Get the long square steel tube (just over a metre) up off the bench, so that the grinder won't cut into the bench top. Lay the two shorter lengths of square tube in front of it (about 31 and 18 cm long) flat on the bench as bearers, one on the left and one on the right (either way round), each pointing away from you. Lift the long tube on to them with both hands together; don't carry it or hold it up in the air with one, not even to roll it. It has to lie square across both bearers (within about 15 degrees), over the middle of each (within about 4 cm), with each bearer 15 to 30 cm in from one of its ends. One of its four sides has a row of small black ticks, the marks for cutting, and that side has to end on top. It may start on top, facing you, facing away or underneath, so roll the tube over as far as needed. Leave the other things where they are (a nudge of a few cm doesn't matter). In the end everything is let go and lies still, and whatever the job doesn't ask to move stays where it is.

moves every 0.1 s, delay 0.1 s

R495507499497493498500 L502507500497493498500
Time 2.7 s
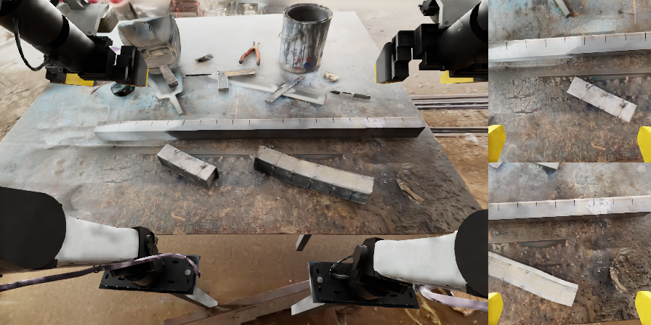C554 R574563341502586551600502493094 L440563346500587549600503495094

R491515499494485496500 L504514500494486497500
R484525499491478494500 L507524500492480495500
R479530499490474494500 L509529500491476494500
R476534499491473494500 L509533502491475495500
R475535499492474494500 L509534503492474495500
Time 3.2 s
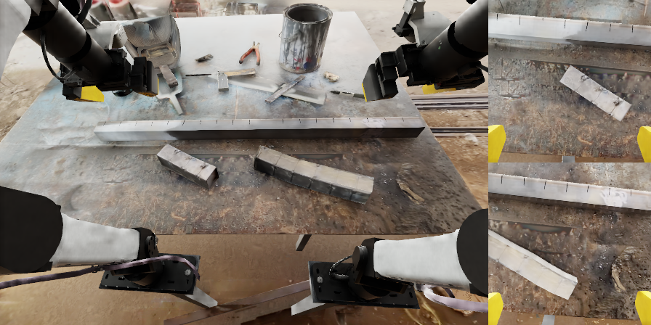C554 R570571340497591542599498512094 L443571345497592540599499511094

R481524500495480495500 L506525503495479496500
R482524499496481495500 L507525502495480497500
R481527500496481494500 L509528503496480497500
R481526499496483495500 L509527503496482497500
R481527499496482494500 L509530502495481497500
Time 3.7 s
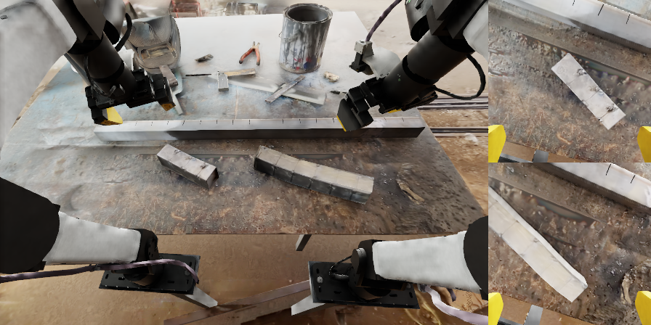C554 R560586338491595529592497540094 L447585345493596528593496537094

R481530499496482494500 L510531503495481497500
R482528498495483494500 L510529502495483497500
R482530499494482494500 L510530502494481497500
R481532500494481494500 L511532502495480497500
R483529499495483495500 L510528502495482497500
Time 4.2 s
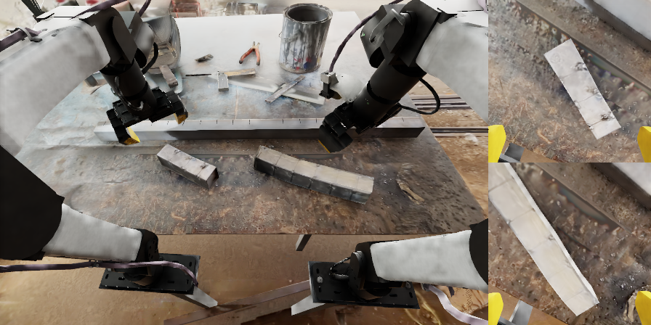C554 R552598337491598519581496559094 L451598346492598518583496555094

R482530498494482494500 L510530501494481497500
R482529499495481494500 L511529502495481496500
R485526499495483495500 L511526501495484497500
R488523499495484495500 L511522500495484496500
R489518500496485496500 L511518502496485496500
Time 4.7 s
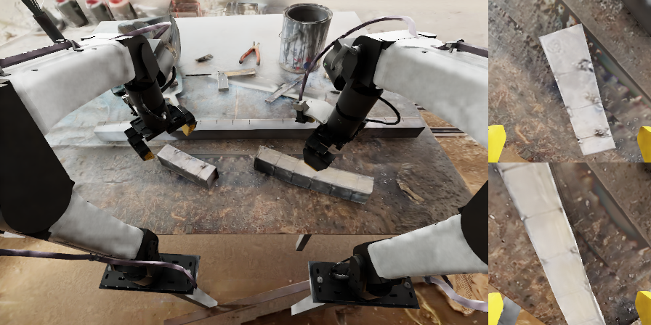C554 R546609336493599509567498574094 L453609346492599508570500571094

R489517500496485496500 L510518501496486496500
R491515500497487496500 L510516501496488497500
R493511501499490497500 L508511501498491497500
R494509501498490497500 L508509501498492497500
R495509500498490497500 L508508501498492497500
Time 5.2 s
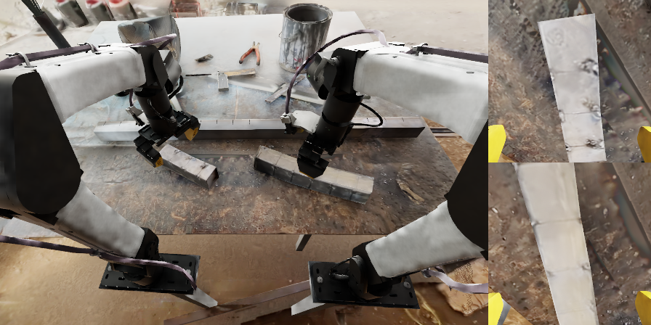C554 R543614336495600503557500582094 L455614346494600503560501580094

R494509501497489497500 L508510501497491497500
R494508501498489497500 L508510501496491497500
R493508501498488497500 L507510501496491497500
R494506502498489498500 L507508501497492497500
R496503502499492499500 L506505502499494498500
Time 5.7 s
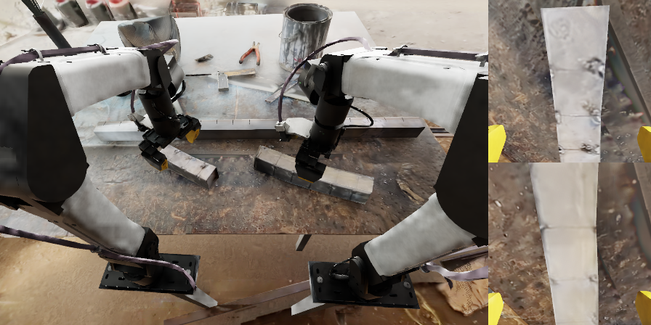C554 R541618335498600497547503588094 L456617346496600497551504586094

R497500503501495499500 L505503502500496498500
R497498503502496499500 L504502502
R497498503501497499500 L504502502
R497498503501497500500 L504502502
R498498504 L504502502
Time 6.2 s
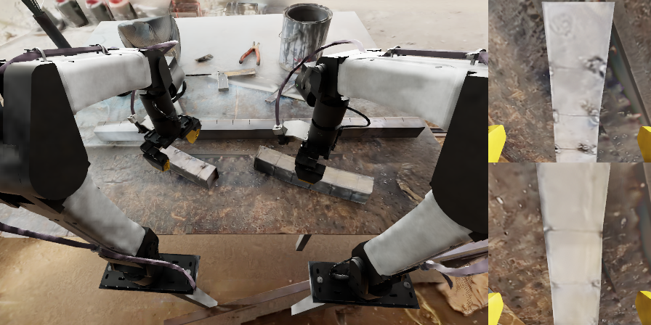C554 R541619335499600497544503590094 L456617346497600497549504587094

R498498504 L503502502
R498498504 L502501501
R499498503 L502500501
R499498502
R500499502
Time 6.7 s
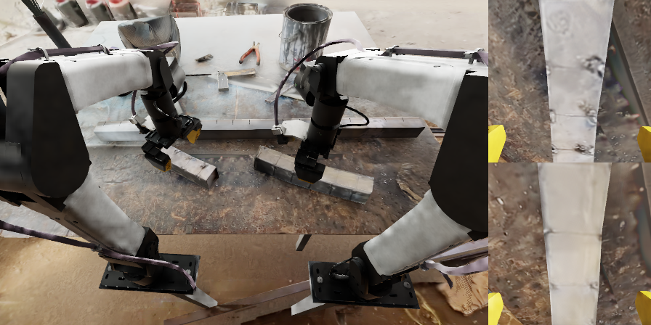C554 R541618335499600497543503590094 L457618346498600497548504588094

hold
hold
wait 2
R501513501 L500513501
R501524501 L501523502
R503529497498501499500 L500527496
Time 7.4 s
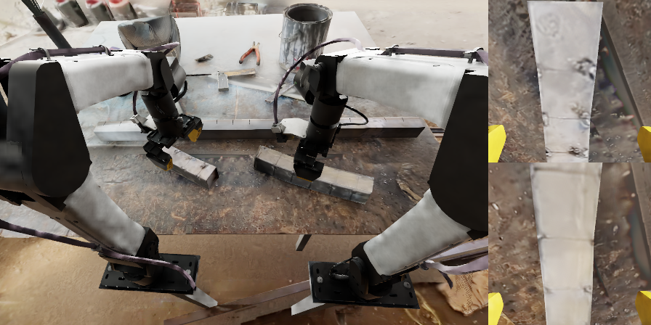C554 R540620339498600502542499591094 L457620349499600500548500587094

R505531489495501498500 L499526493496500501500
R505527489496501498500 L499521494
R505523489496501499500 L499519495
R505521489496501499500 L499516494
R504519490496501499500 L499513495
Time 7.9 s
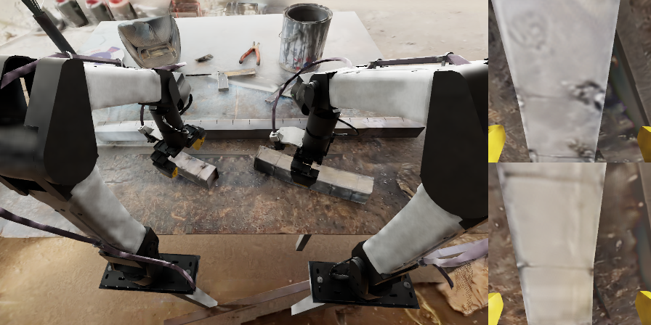C554 R540628339498600501542500591094 L457629348498600498549502587094

R504515489496501499500 L499509494
R505514489497501499500 L498509495
R505515490497501499500 L498510495
R505516489497501499500 L498512495
R505516489496501499500 L498511494
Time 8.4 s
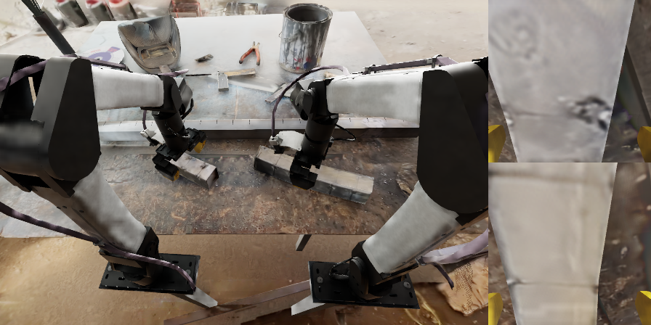C554 R540631339498600501542500591094 L458632348498600499549502587094

R505513489496501499500 L498508494
R505510489496501499500 L498505495
R505508490497501499500 L498503495
R504508490497501499500 L498503496
R505508490497501499500 L499503496
R505508490497501499500 L499503495
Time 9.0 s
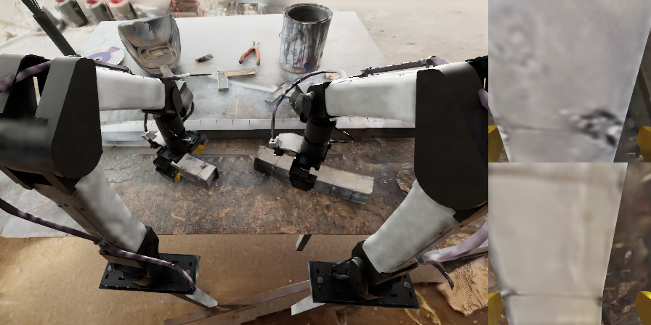C554 R540633338499600500542501591094 L457633348498600498549503587094

R504505492497501499500 L499502496
R502503496 L499501498
R501501498
R501501498
R501501498
R501501498
hold
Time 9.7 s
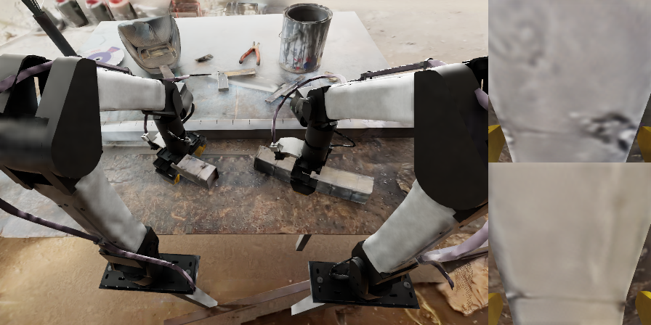C554 R541634336499600498542502591094 L457634347498600497549504587094

hold
hold
R500500500500500500460 L499500500500500500460
R500500500500500500460 L499500500500500500460
R500500500500500500460 L499500499500500500461
R500500500500500500478 L499500500500500500478
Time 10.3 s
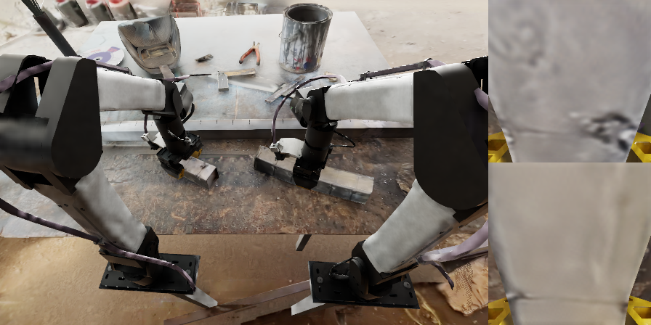C554 R541634336500600498542502591048 L457634347498600497548504587047

R500500500500500500486 L499500500500500500487
R499500500500500501486 L499500500500500500487
R499500500500500501486 L499500500500500500487
R500487500 L499487500
R500473500 L499474500
R505466501501509501490 L497466501501508500490
R507460512507517502490 L496459511506516498490
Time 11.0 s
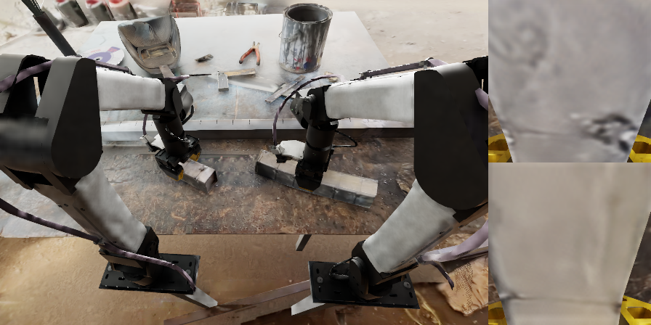C554 R543633331502599489543509590048 L456633342496599488549512586047

R513462517511524502490 L493462517510522497490
R516465518512527502490 L490467516511525497490
R521472515512528501490 L487475510509527498490
R524476512510528501490 L485479506508528498490
R527479509510528501490 L483482502507529498490
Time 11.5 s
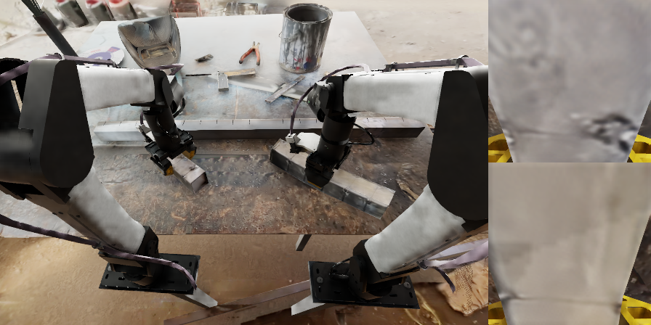C554 R551627332500600491570506571048 L453626343497600493571507570047

R529482504509528500490 L482484497506529499490
R530484500507528500490 L481487493504530499490
R530486499507527500490 L481488493504530499490
R529486500507527500490 L481489494504530499490
R528486499507527499490 L483489494504530499490
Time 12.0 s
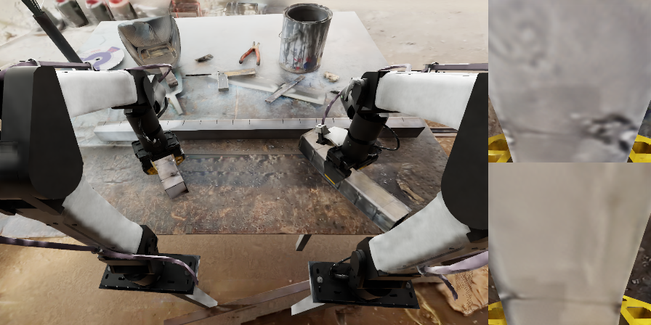C554 R563626330499600493591504541048 L445625340498600495590504544047

R526489501507527499490 L485492494504530500490
R524492501506527499490 L486494495505530500490
R520499502506527499490 L487500497505530500490
R516502505507526498490 L489504500505528500490
R510500506506519498490 L492501503505522500490
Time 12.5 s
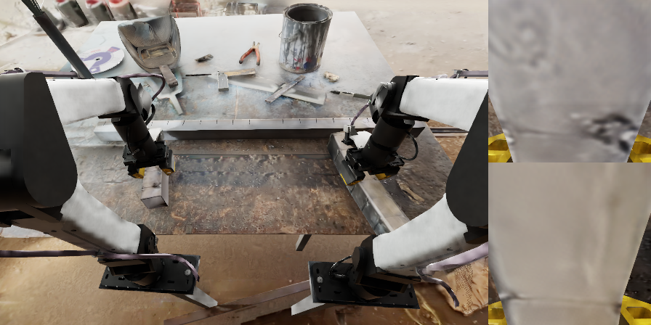C554 R572629327498600494600503508048 L440628335498600496599503512047

R506500506505514499490 L495501504504516500490
R504502508505510499490 L497502506505511500490
R504503508505508499490 L497504506505508500490
R503502507504506499490 L498504504503505500490
R503502506504504499490 L498503504503503500490
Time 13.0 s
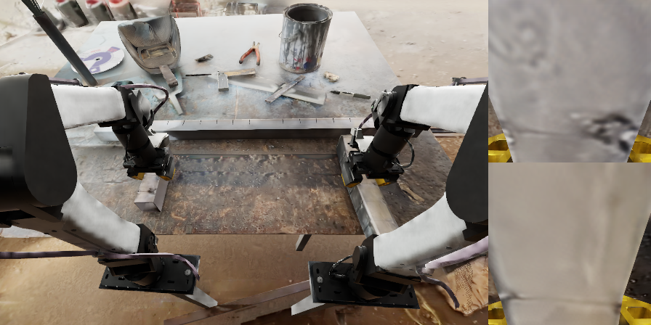C554 R573632327498600495600502497048 L440631335498600498600502498047

R503502507504503499490 L498503505503502500490
R503502508504502499490 L498504505
R503500508504502500490 L498504505
R502500506503502500490 L498501505
R502499504503502500490 L498499504
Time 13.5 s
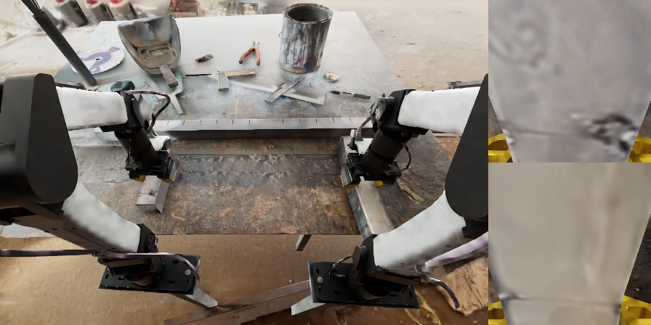C554 R573634328499600497600501495048 L439634335498600499600502497047

R502499504 L498499503
R502499503 L498499502
R502499503 L498499502
R501499502 L499499502
R501499502 L499499502
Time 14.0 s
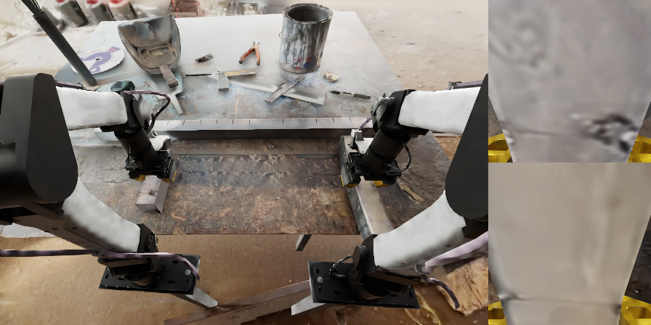C554 R573634328498600498600501494048 L439634335498600499600502496047

R501499502 L499499502
R501499502 L499499502
R500499502 L500499502
R500499502 L500499502
R500499502 L500499502
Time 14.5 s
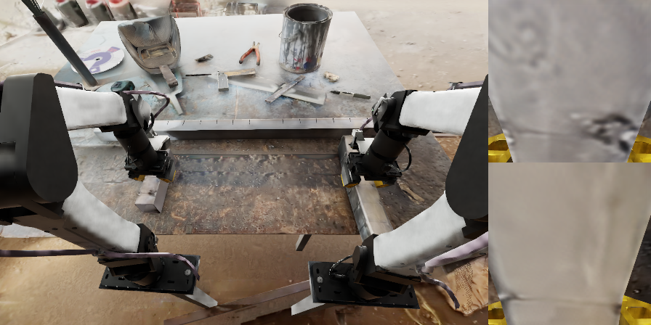C554 R573634328498600499600502493048 L439634335498600500600502496047

R500499502 L500499502
L500499502
hold
R500499501500499499525 L500499502500500500526
R500499501500499499525 L500499501500500500526
R500499499499500500516 L500499501500500500517
R500499498
R500499498
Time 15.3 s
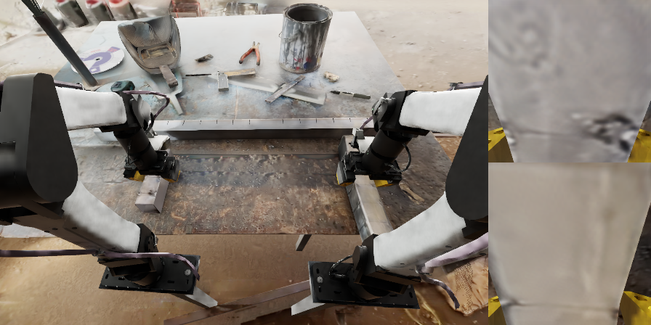C554 R574634329498600500600502492072 L439634336497600500600503496072

R500499498
R501484499500501499522 L500483501501498500522
R501469500500502499522 L500466501501497501522
R503458508505510496511 L499456504504489503511
R504456514510517494500 L498453508509481505500
R508464517509522493500 L493461512509475506500
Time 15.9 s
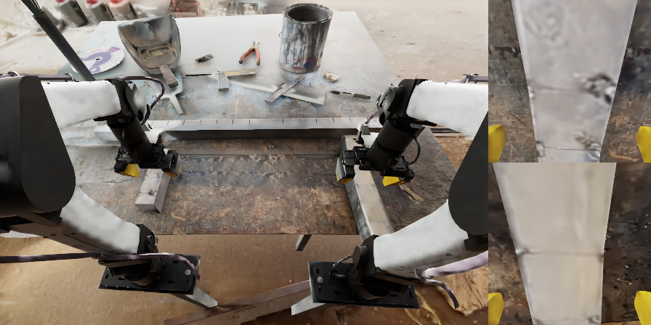C554 R574626327500600498599500487093 L439625336497600499600503500093

R512471521508525493500 L489468515508472507500
R517481527507526493500 L484479520507471507500
R520489529506526493500 L480486522507471507500
R524497530504527494500 L476495523505471506500
R528499534505527494500 L472499526505470506500
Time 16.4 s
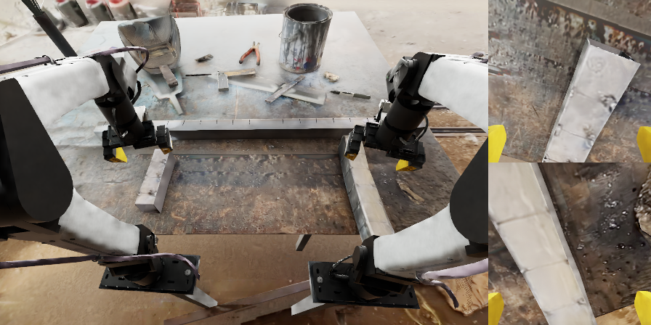C554 R579617336510599506589494456093 L433615344488599507593509535093

R531498537506527493500 L470499531506470507500
R533498538506527493500 L469498532506471507500
R525499528505520494500 L477497522504478506500
R525500528505520494500 L477498522504478506500
R528499530505521494500 L475498525505477506500
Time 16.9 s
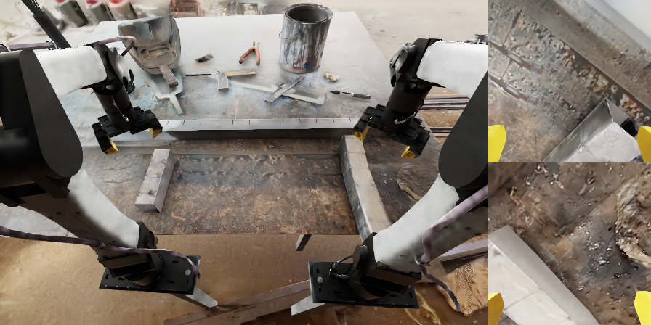C554 R588617348518598508574492433093 L424615355480598508579511560093

R525499528504518495500 L477499522504480505500
R527502528504519495500 L475501522504479505500
R529503532505521494500 L474501526505477506500
R525503526504518495500 L478501522505481506500
R526506526504520494500 L476503522505479506500
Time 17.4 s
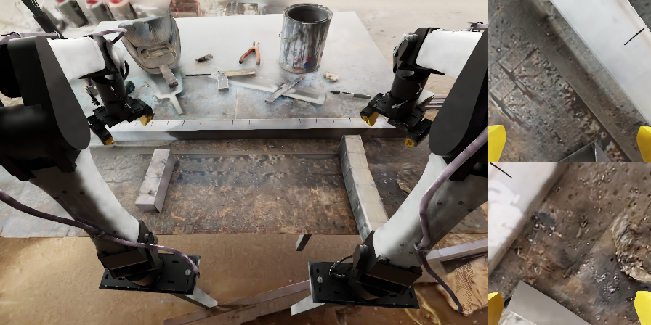C554 R597618360526596508555492417093 L415616367472596507560511579093

R529506530505522494500 L474503525505476506500
R525505524504518495500 L478503519504480505500
R524508520503519495500 L480506516503479505500
R522506520503519494500 L481504515504479506500
R521507520503517494500 L481504515504481506500
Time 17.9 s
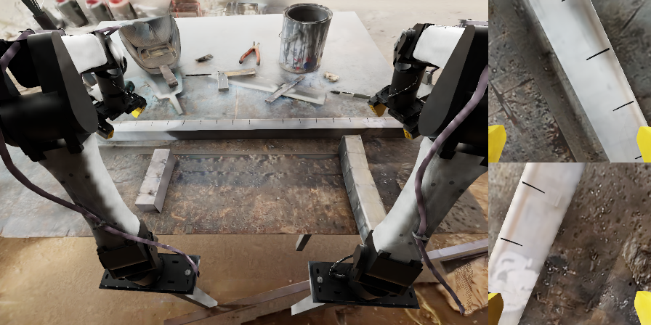C554 R605619371533594507534495406093 L407618377466594506540508591093

R520508516503517495500 L483505510503481505500
R518507513502516495500 L484504509502482505500
R517506512502516495500 L486503508502483505500
R515506510502514495500 L488503506502485505500
R513506507501511496500 L490502502501488504500
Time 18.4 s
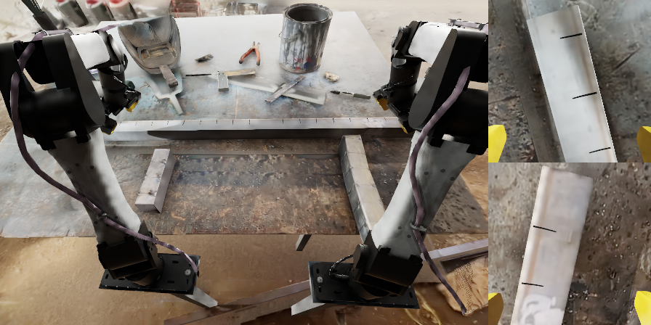C554 R609621376538593504518497402093 L402620382462592504523506597093

R512505506501511496500 L491502501501487504500
R512505507502512496500 L491502502501486504500
R512506508502513496500 L491503503502485504500
R512506507502514496500 L491503503502484505500
R510506506501511496500 L493502501501487504500
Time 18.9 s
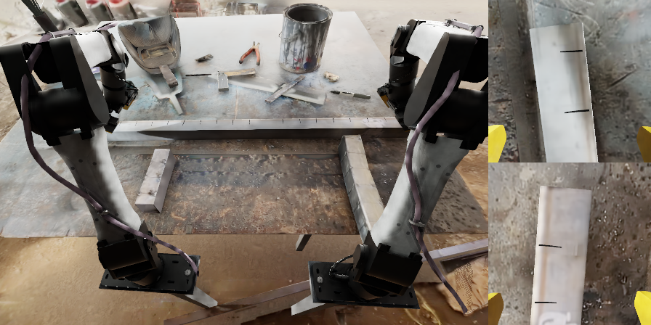C554 R612621378541591502505500400093 L400620384459591501510503599093

R508505504500507497500 L494501499500491503500
R507505502499504497500 L496501498499495503500
R506505502499502498500 L497501497499497502500
R505505501 L497502497498497502500
R505505502 L498502496498497502500
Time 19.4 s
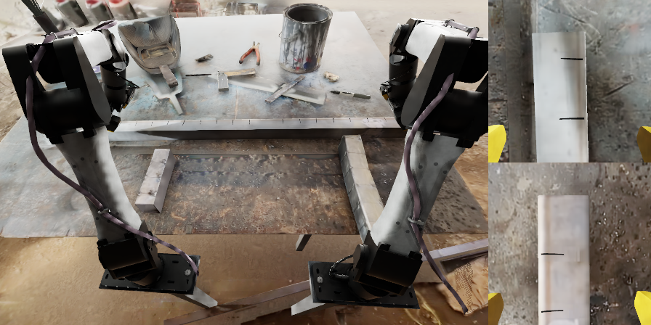C554 R613621379542591500498501400093 L399620385457590500502501600093

R504505501 L498502498499498502500
R503503500 L499501499
R502501499
L501501499
L501502499
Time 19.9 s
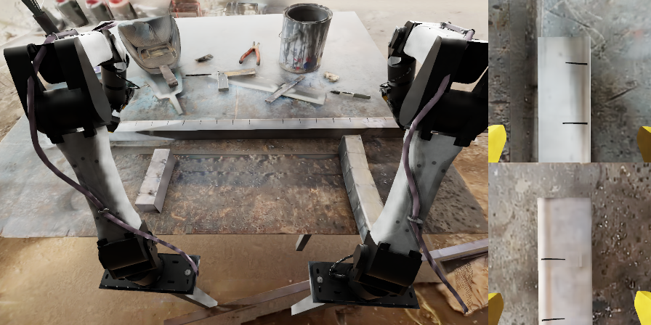C554 R614622380544590498497500400093 L398620385455590498500502600093

L501502500
L502502499
L501502499
L501502499
hold
L501501499
R504510504 L496511497
R507518506500499500500 L492519496499499500500
R508522507 L491523495
R506522502 L489522495
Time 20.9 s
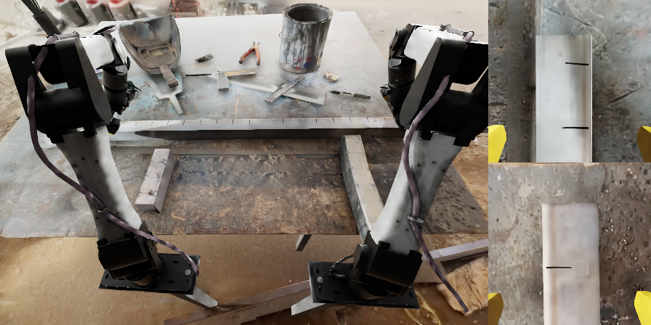C554 R616626381544590499496501400093 L397624384455589497499502600093

R505519501498497500500 L490519496
R504517499498497500500 L492516497
R502519495497497501500 L494513498
R501521493495498502500 L495512498
R499518493495498502500 L496509498
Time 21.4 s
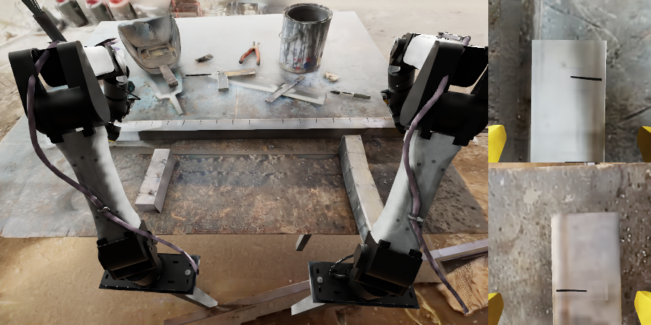C554 R619629383545589502497504400093 L394630384455589497498503600093

R499517494496498502500 L495509498
R499516495497498501500 L495509498
R500517494496498501500 L494511498
R499516493496498502500 L495510498
R499514494496498502500 L497507498
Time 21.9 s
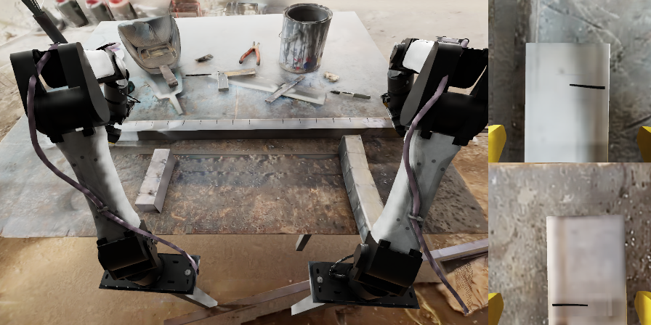C554 R620632383545589501496503400093 L393632384455589497498503600093

R498513494496498502500 L498505498
R497512495496498502500 L498503499
R496511495496498502500 L498503499
R496510495497498501500 L498503499
R496509495497498501500 L498503498
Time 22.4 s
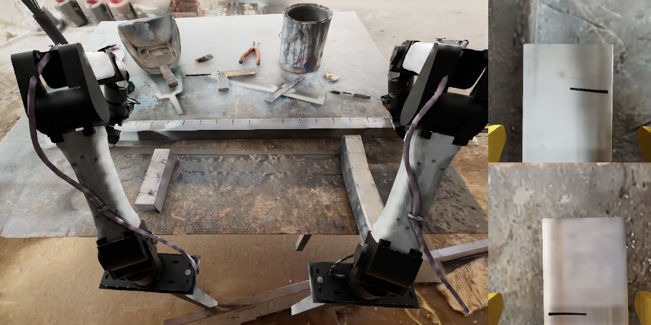C554 R620633382545589500497502400093 L393633384455589496498503600093

R497506497 L499502499
R498502500
hold
hold
R499501500500500501460 L501500501501500499460
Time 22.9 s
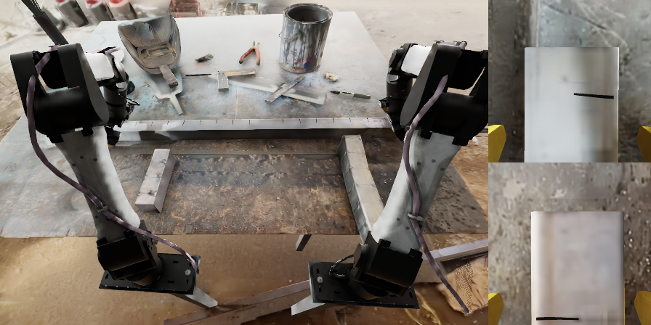C554 R620635381544590499498500400093 L392633383455589496499504600093

R499501500500500501460 L501499501501500499460
R499501500500500500460 L501500500500500499461
R499500501500500500478 L500499500500500500479
R500500501501500500486 L500499500500500500487
R500500501501500500486 L500499499500500500487
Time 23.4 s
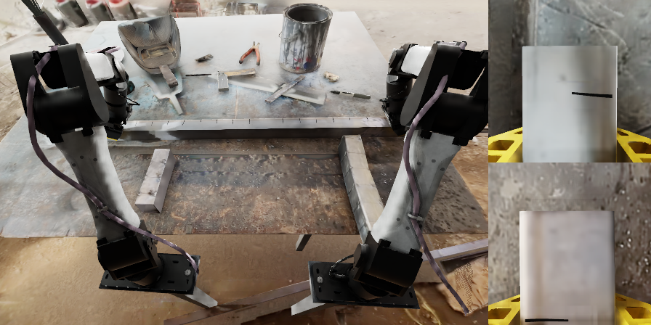C554 R620635381544590499498499400048 L393633383456590497499503600047

R500500501501500500486 L500499500500500500487
R500487500 L500486499
R500473499 L500472499
R500456498 L499455498
R501438499 L499438501503500501490
R502427507508500498490 L498427509509501503490
R503420513513500497490 L498420514513501504490
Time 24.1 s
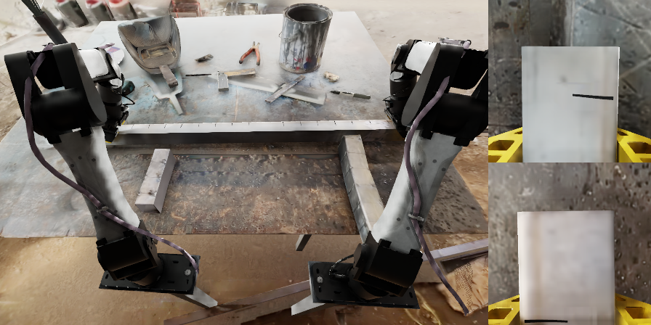C554 R619630375542590489498489401047 L392629377460590486498515599047

R502432513513500497490 L498430514514501505490
R502443513513499497490 L497438513514500505490
R502450512513500497490 L498446514514500505490
R501452510513500497490 L498448513513501506490
R502452511512500497490 L498449513513501505490
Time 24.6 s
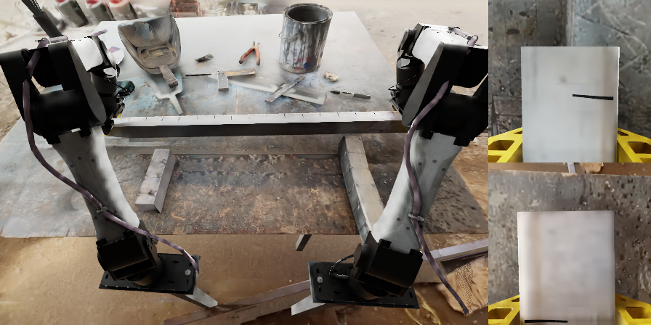C554 R619625376542590489498489401047 L393624377460591486498514599047

R501452510512500497490 L498449513513500505490
R502455510512500497490 L497452512513500505490
R502462507511500497490 L497460510511500505490
R502471504507500496490 L498472506507500504490
R502482501503500497490 L498484504504500504490
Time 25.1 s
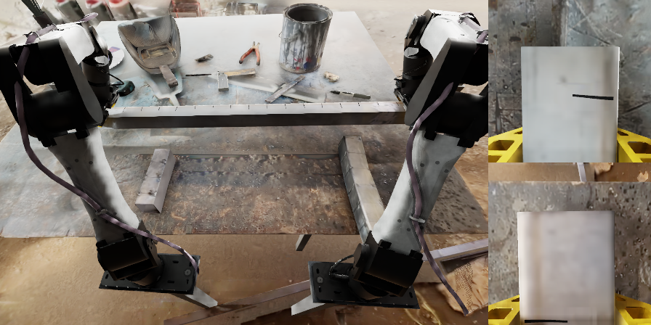C554 R619617378541591497498498400047 L392614379460591494498506600047

R502492500501500497490 L497494501501500504490
R502498500499500497490 L497499500499500504490
R501498498499500497490 L497499500499500504490
R502498498499500497490 L497499500499500504490
R502499498499500497490 L497499500499500504490
R502499498499500497490 L497500500499500503490
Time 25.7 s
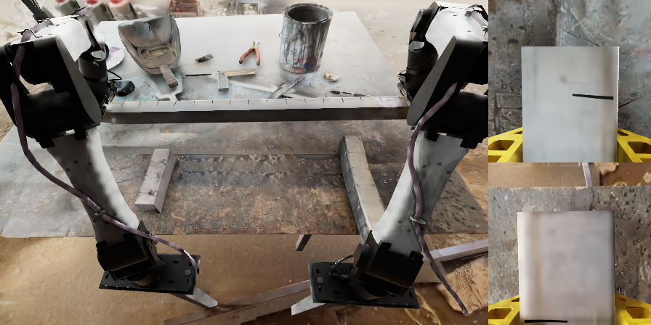C554 R619614378541591500498501400047 L392611380459591497498503600047

R501499498499500497490 L498500499
R501499498499500497490 L498500499
R502500499499500497490 L498500499
L498501498
R502500500 L498501499
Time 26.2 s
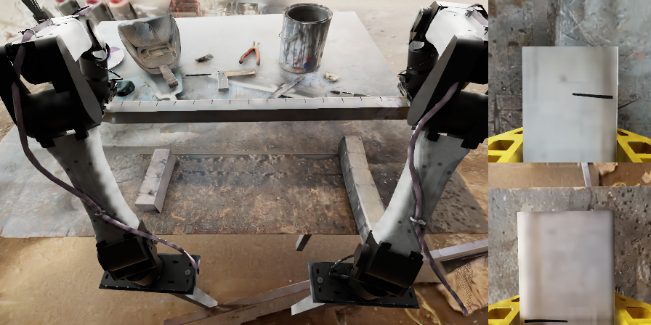C554 R619613378542591499497500400047 L392611380457590497499503600047

R502500500 L499501498
R503499500 L499501498
R503499499 L500502499
R503499499 L500502499
R503499499 L500502499
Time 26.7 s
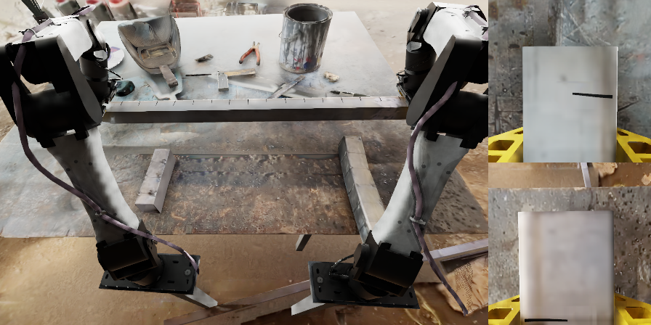C554 R619614378543590499497500400047 L392611380456590496499503600047

R502500499 L500502499
L499502498
R502500484 L499502487
R502499469 L500503475
R502497465498500501490 L500501470
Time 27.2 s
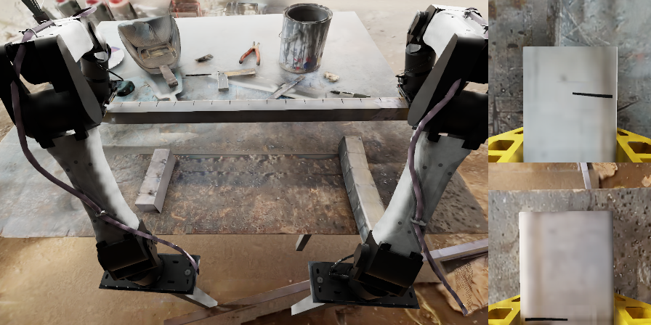C554 R619614376544590499497501400047 L392612379456590497499503600047

R501495463 L499497466500500499490
R499498465501500502490 L498496467
R498502461 L498498465500501499490
R498504458499500503490 L499500464
R499505459499500503490 L499502464
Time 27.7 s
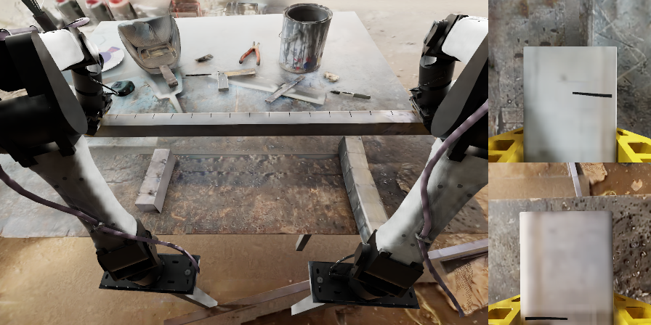C554 R620611357546589499495501400047 L393611365455589498501503600047

R499506458499500504490 L499504463
R499506458499500504490 L500505462499501497490
R499507459499500504490 L499505463
R499508462500500504490 L499505466
R499513464500500505490 L500510468
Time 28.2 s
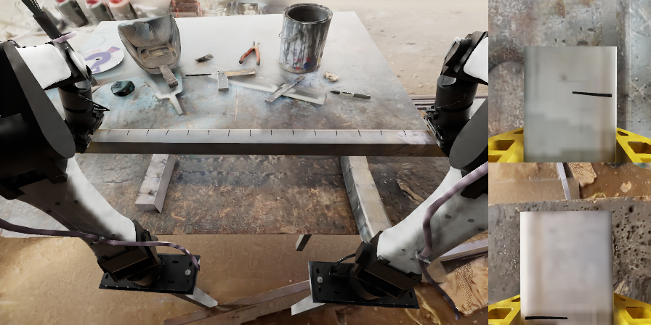C554 R620610338548588497494500400047 L393610350455589498503503600047

R499517468500500505490 L500515470500501497490
R498519473499499505490 L500517473499501497490
R498517483499499506490 L500514482499500497490
R498521493500499506490 L500516491500500497490
R498524500501499506490 L500520497501500497490
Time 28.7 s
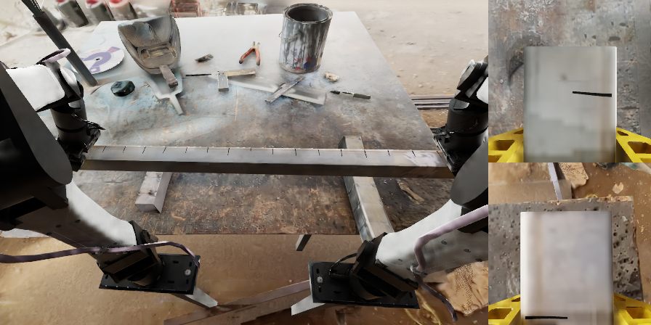C554 R620612327549587497493501400047 L394614340455589499504503600047

R498527501500499506490 L499522497500500497490
R498524501499499506490 L499519497499500496490
R498523501499499506490 L500517498499500496490
R498522501499499506490 L500517498499500496490
R498523501499499507490 L500519498499500496490
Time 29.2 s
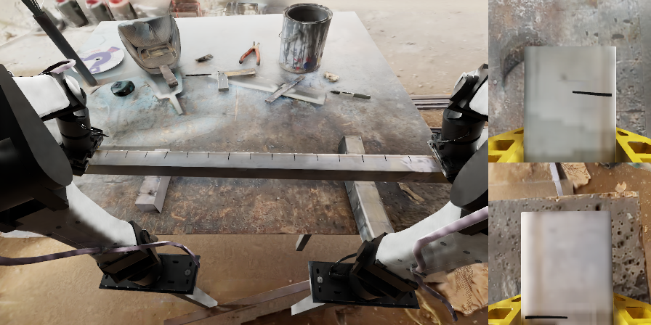C554 R620616327549587498493502400047 L393617340454589500503502600047

R498523502499499507490 L500520498498500496490
R498524502498499507490 L501521499498500496490
R498523502498499507490 L500519499498500496490
R498521502498499507490 L500517499498500496490
R498521501498499507490 L500515499498500495490
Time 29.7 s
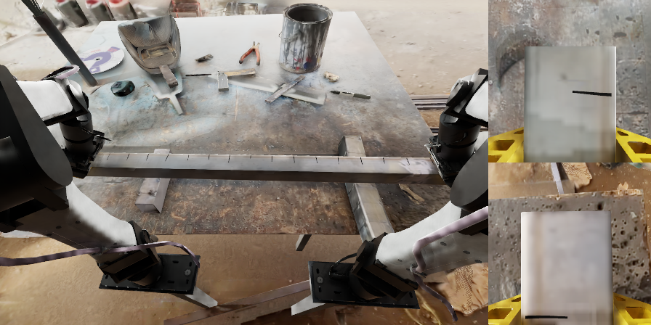C554 R620618327550587499493503400047 L393620340454589501503501600047

R498520501498499507490 L501515499497500495490
R498520501498499507490 L501515499498500495490
R498519502498499507490 L501515499498500495490
R498518502498499507490 L501515499498500495490
R498515502498499507490 L501513499498500496490
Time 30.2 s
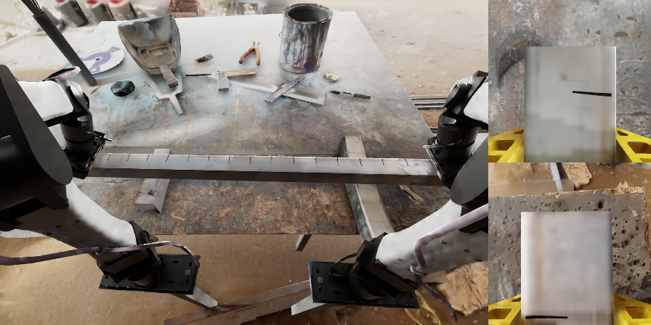C554 R620619327549587498493502400047 L393620340454589500503502600047

R498513502499499506490 L501510500499500496490
R498512502499499506490 L501510500499500496490
R498511502499499506490 L501510500499500496490
R498511501499499505490 L501510500499500495490
R498511501499499505490 L502510500499500495490
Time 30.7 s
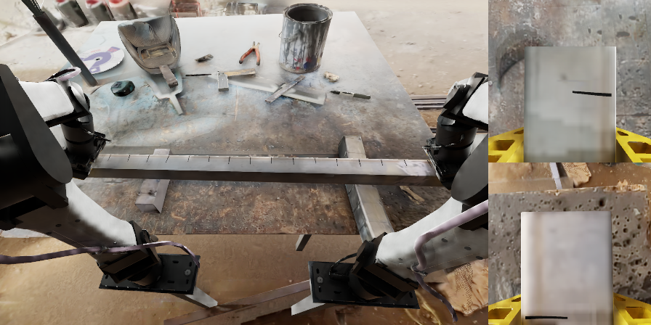C554 R620620328548588498493501400047 L393620340453588499503502600047

R498509501499499505490 L502511500499500495490
R498508500499499504490 L502511500499500495490
R498508500499499504490 L502511500499500495490
R498508500499499504490 L502511500499500495490
R498508500499499504490 L502511500499500495490
R498508500499499504490 L502511500499500495490
R498508500499499504490 L502511500499500495490
R498508500499499504490 L502511500499500495490
R498508500499499504490 L502511500499500495490
R498508500499499504490 L502511500499500495490
R498503501499499504540 L502506500499500495540
R498498501499499504540 L502501500499500495540
R491484501500500504532 L509489500499501494532
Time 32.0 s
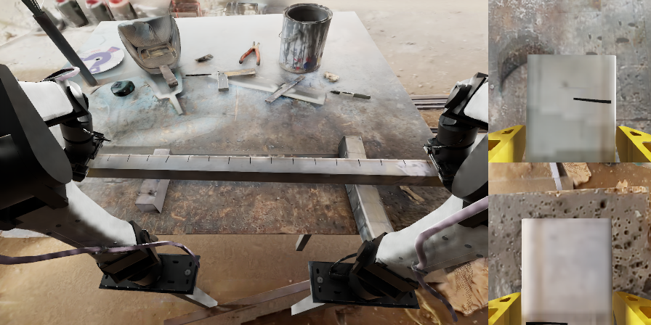C554 R622619328548587498495501400085 L391619340450587499501502600085

R482475501500501505509 L519479500499502492509
R479465504503501504500 L523469502500502491500
R478457507505502502500 L525462506502502492500
R478460508506502502500 L525469508503502492500
R479468508506503502500 L524477507503502492500
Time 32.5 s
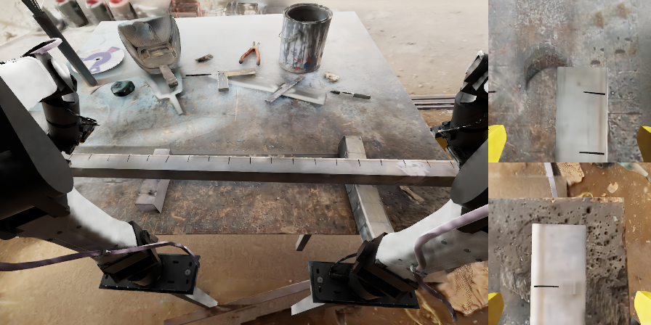C554 R619607326547588494497495400093 L393605338450587496501505600093

R481480506506504503500 L522489505502502491500
R483488505505503503500 L521495505502502490500
R484494503505503504500 L520503505501502490500
R485498503504503504500 L519507505501502490500
R485500503504503504500 L519509504500502490500
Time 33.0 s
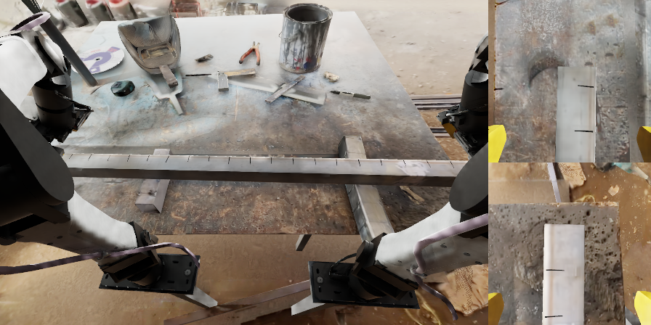C554 R617599327547588495496497400093 L394597339449586498501503600093

R485501503504503504500 L518509503500502490500
R485501503504503504500 L518509504500502490500
R485501503504503504500 L518509504500502490500
R489501504504503503500 L515509506501502491500
R492502503504502503500 L512509505501502492500
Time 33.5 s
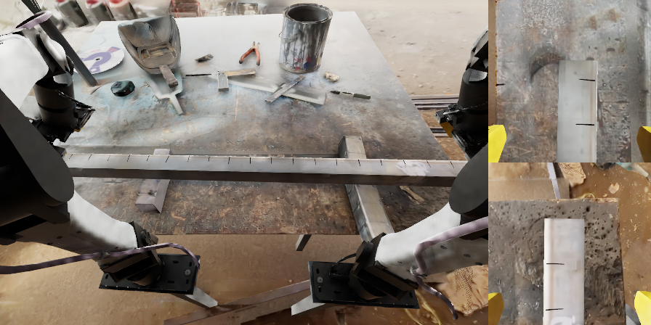C554 R615598328547588496495498400093 L397597338452587497501504600093

R495502502502501503500 L509508504501501493500
R496502500 L506507503500501495500
R498502500 L504505502500501497500
L501503501
hold
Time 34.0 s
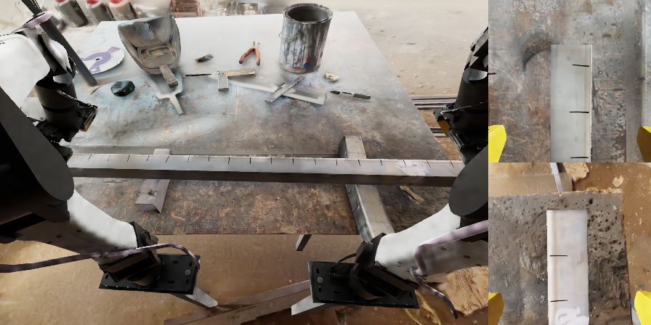C554 R614599328544590497493500400093 L399599339457590499503502600093

hold
hold
hold
hold
hold
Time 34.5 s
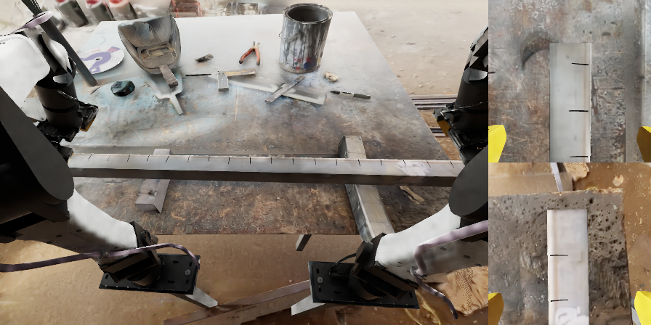C554 R614599328544590497493501400093 L399599340457590499503502600093

hold
hold
hold
hold
hold
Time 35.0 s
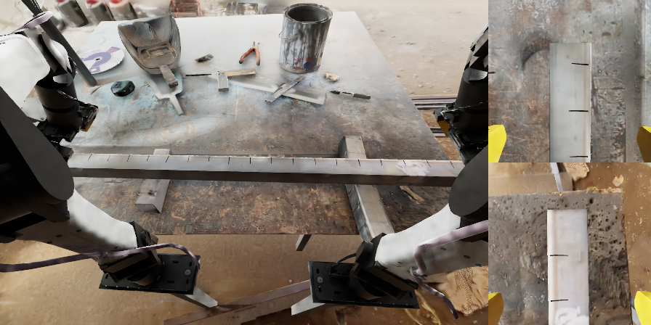C554 R614599328544590497493501400093 L399599340457590499503502600093

hold
hold
hold
hold
hold
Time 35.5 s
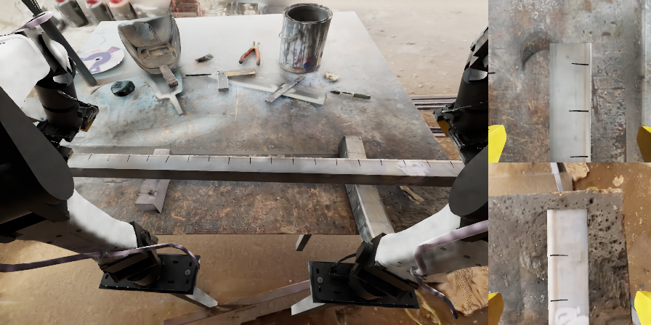C554 R614599328544590497493500400093 L399599340457590499503502600093

done
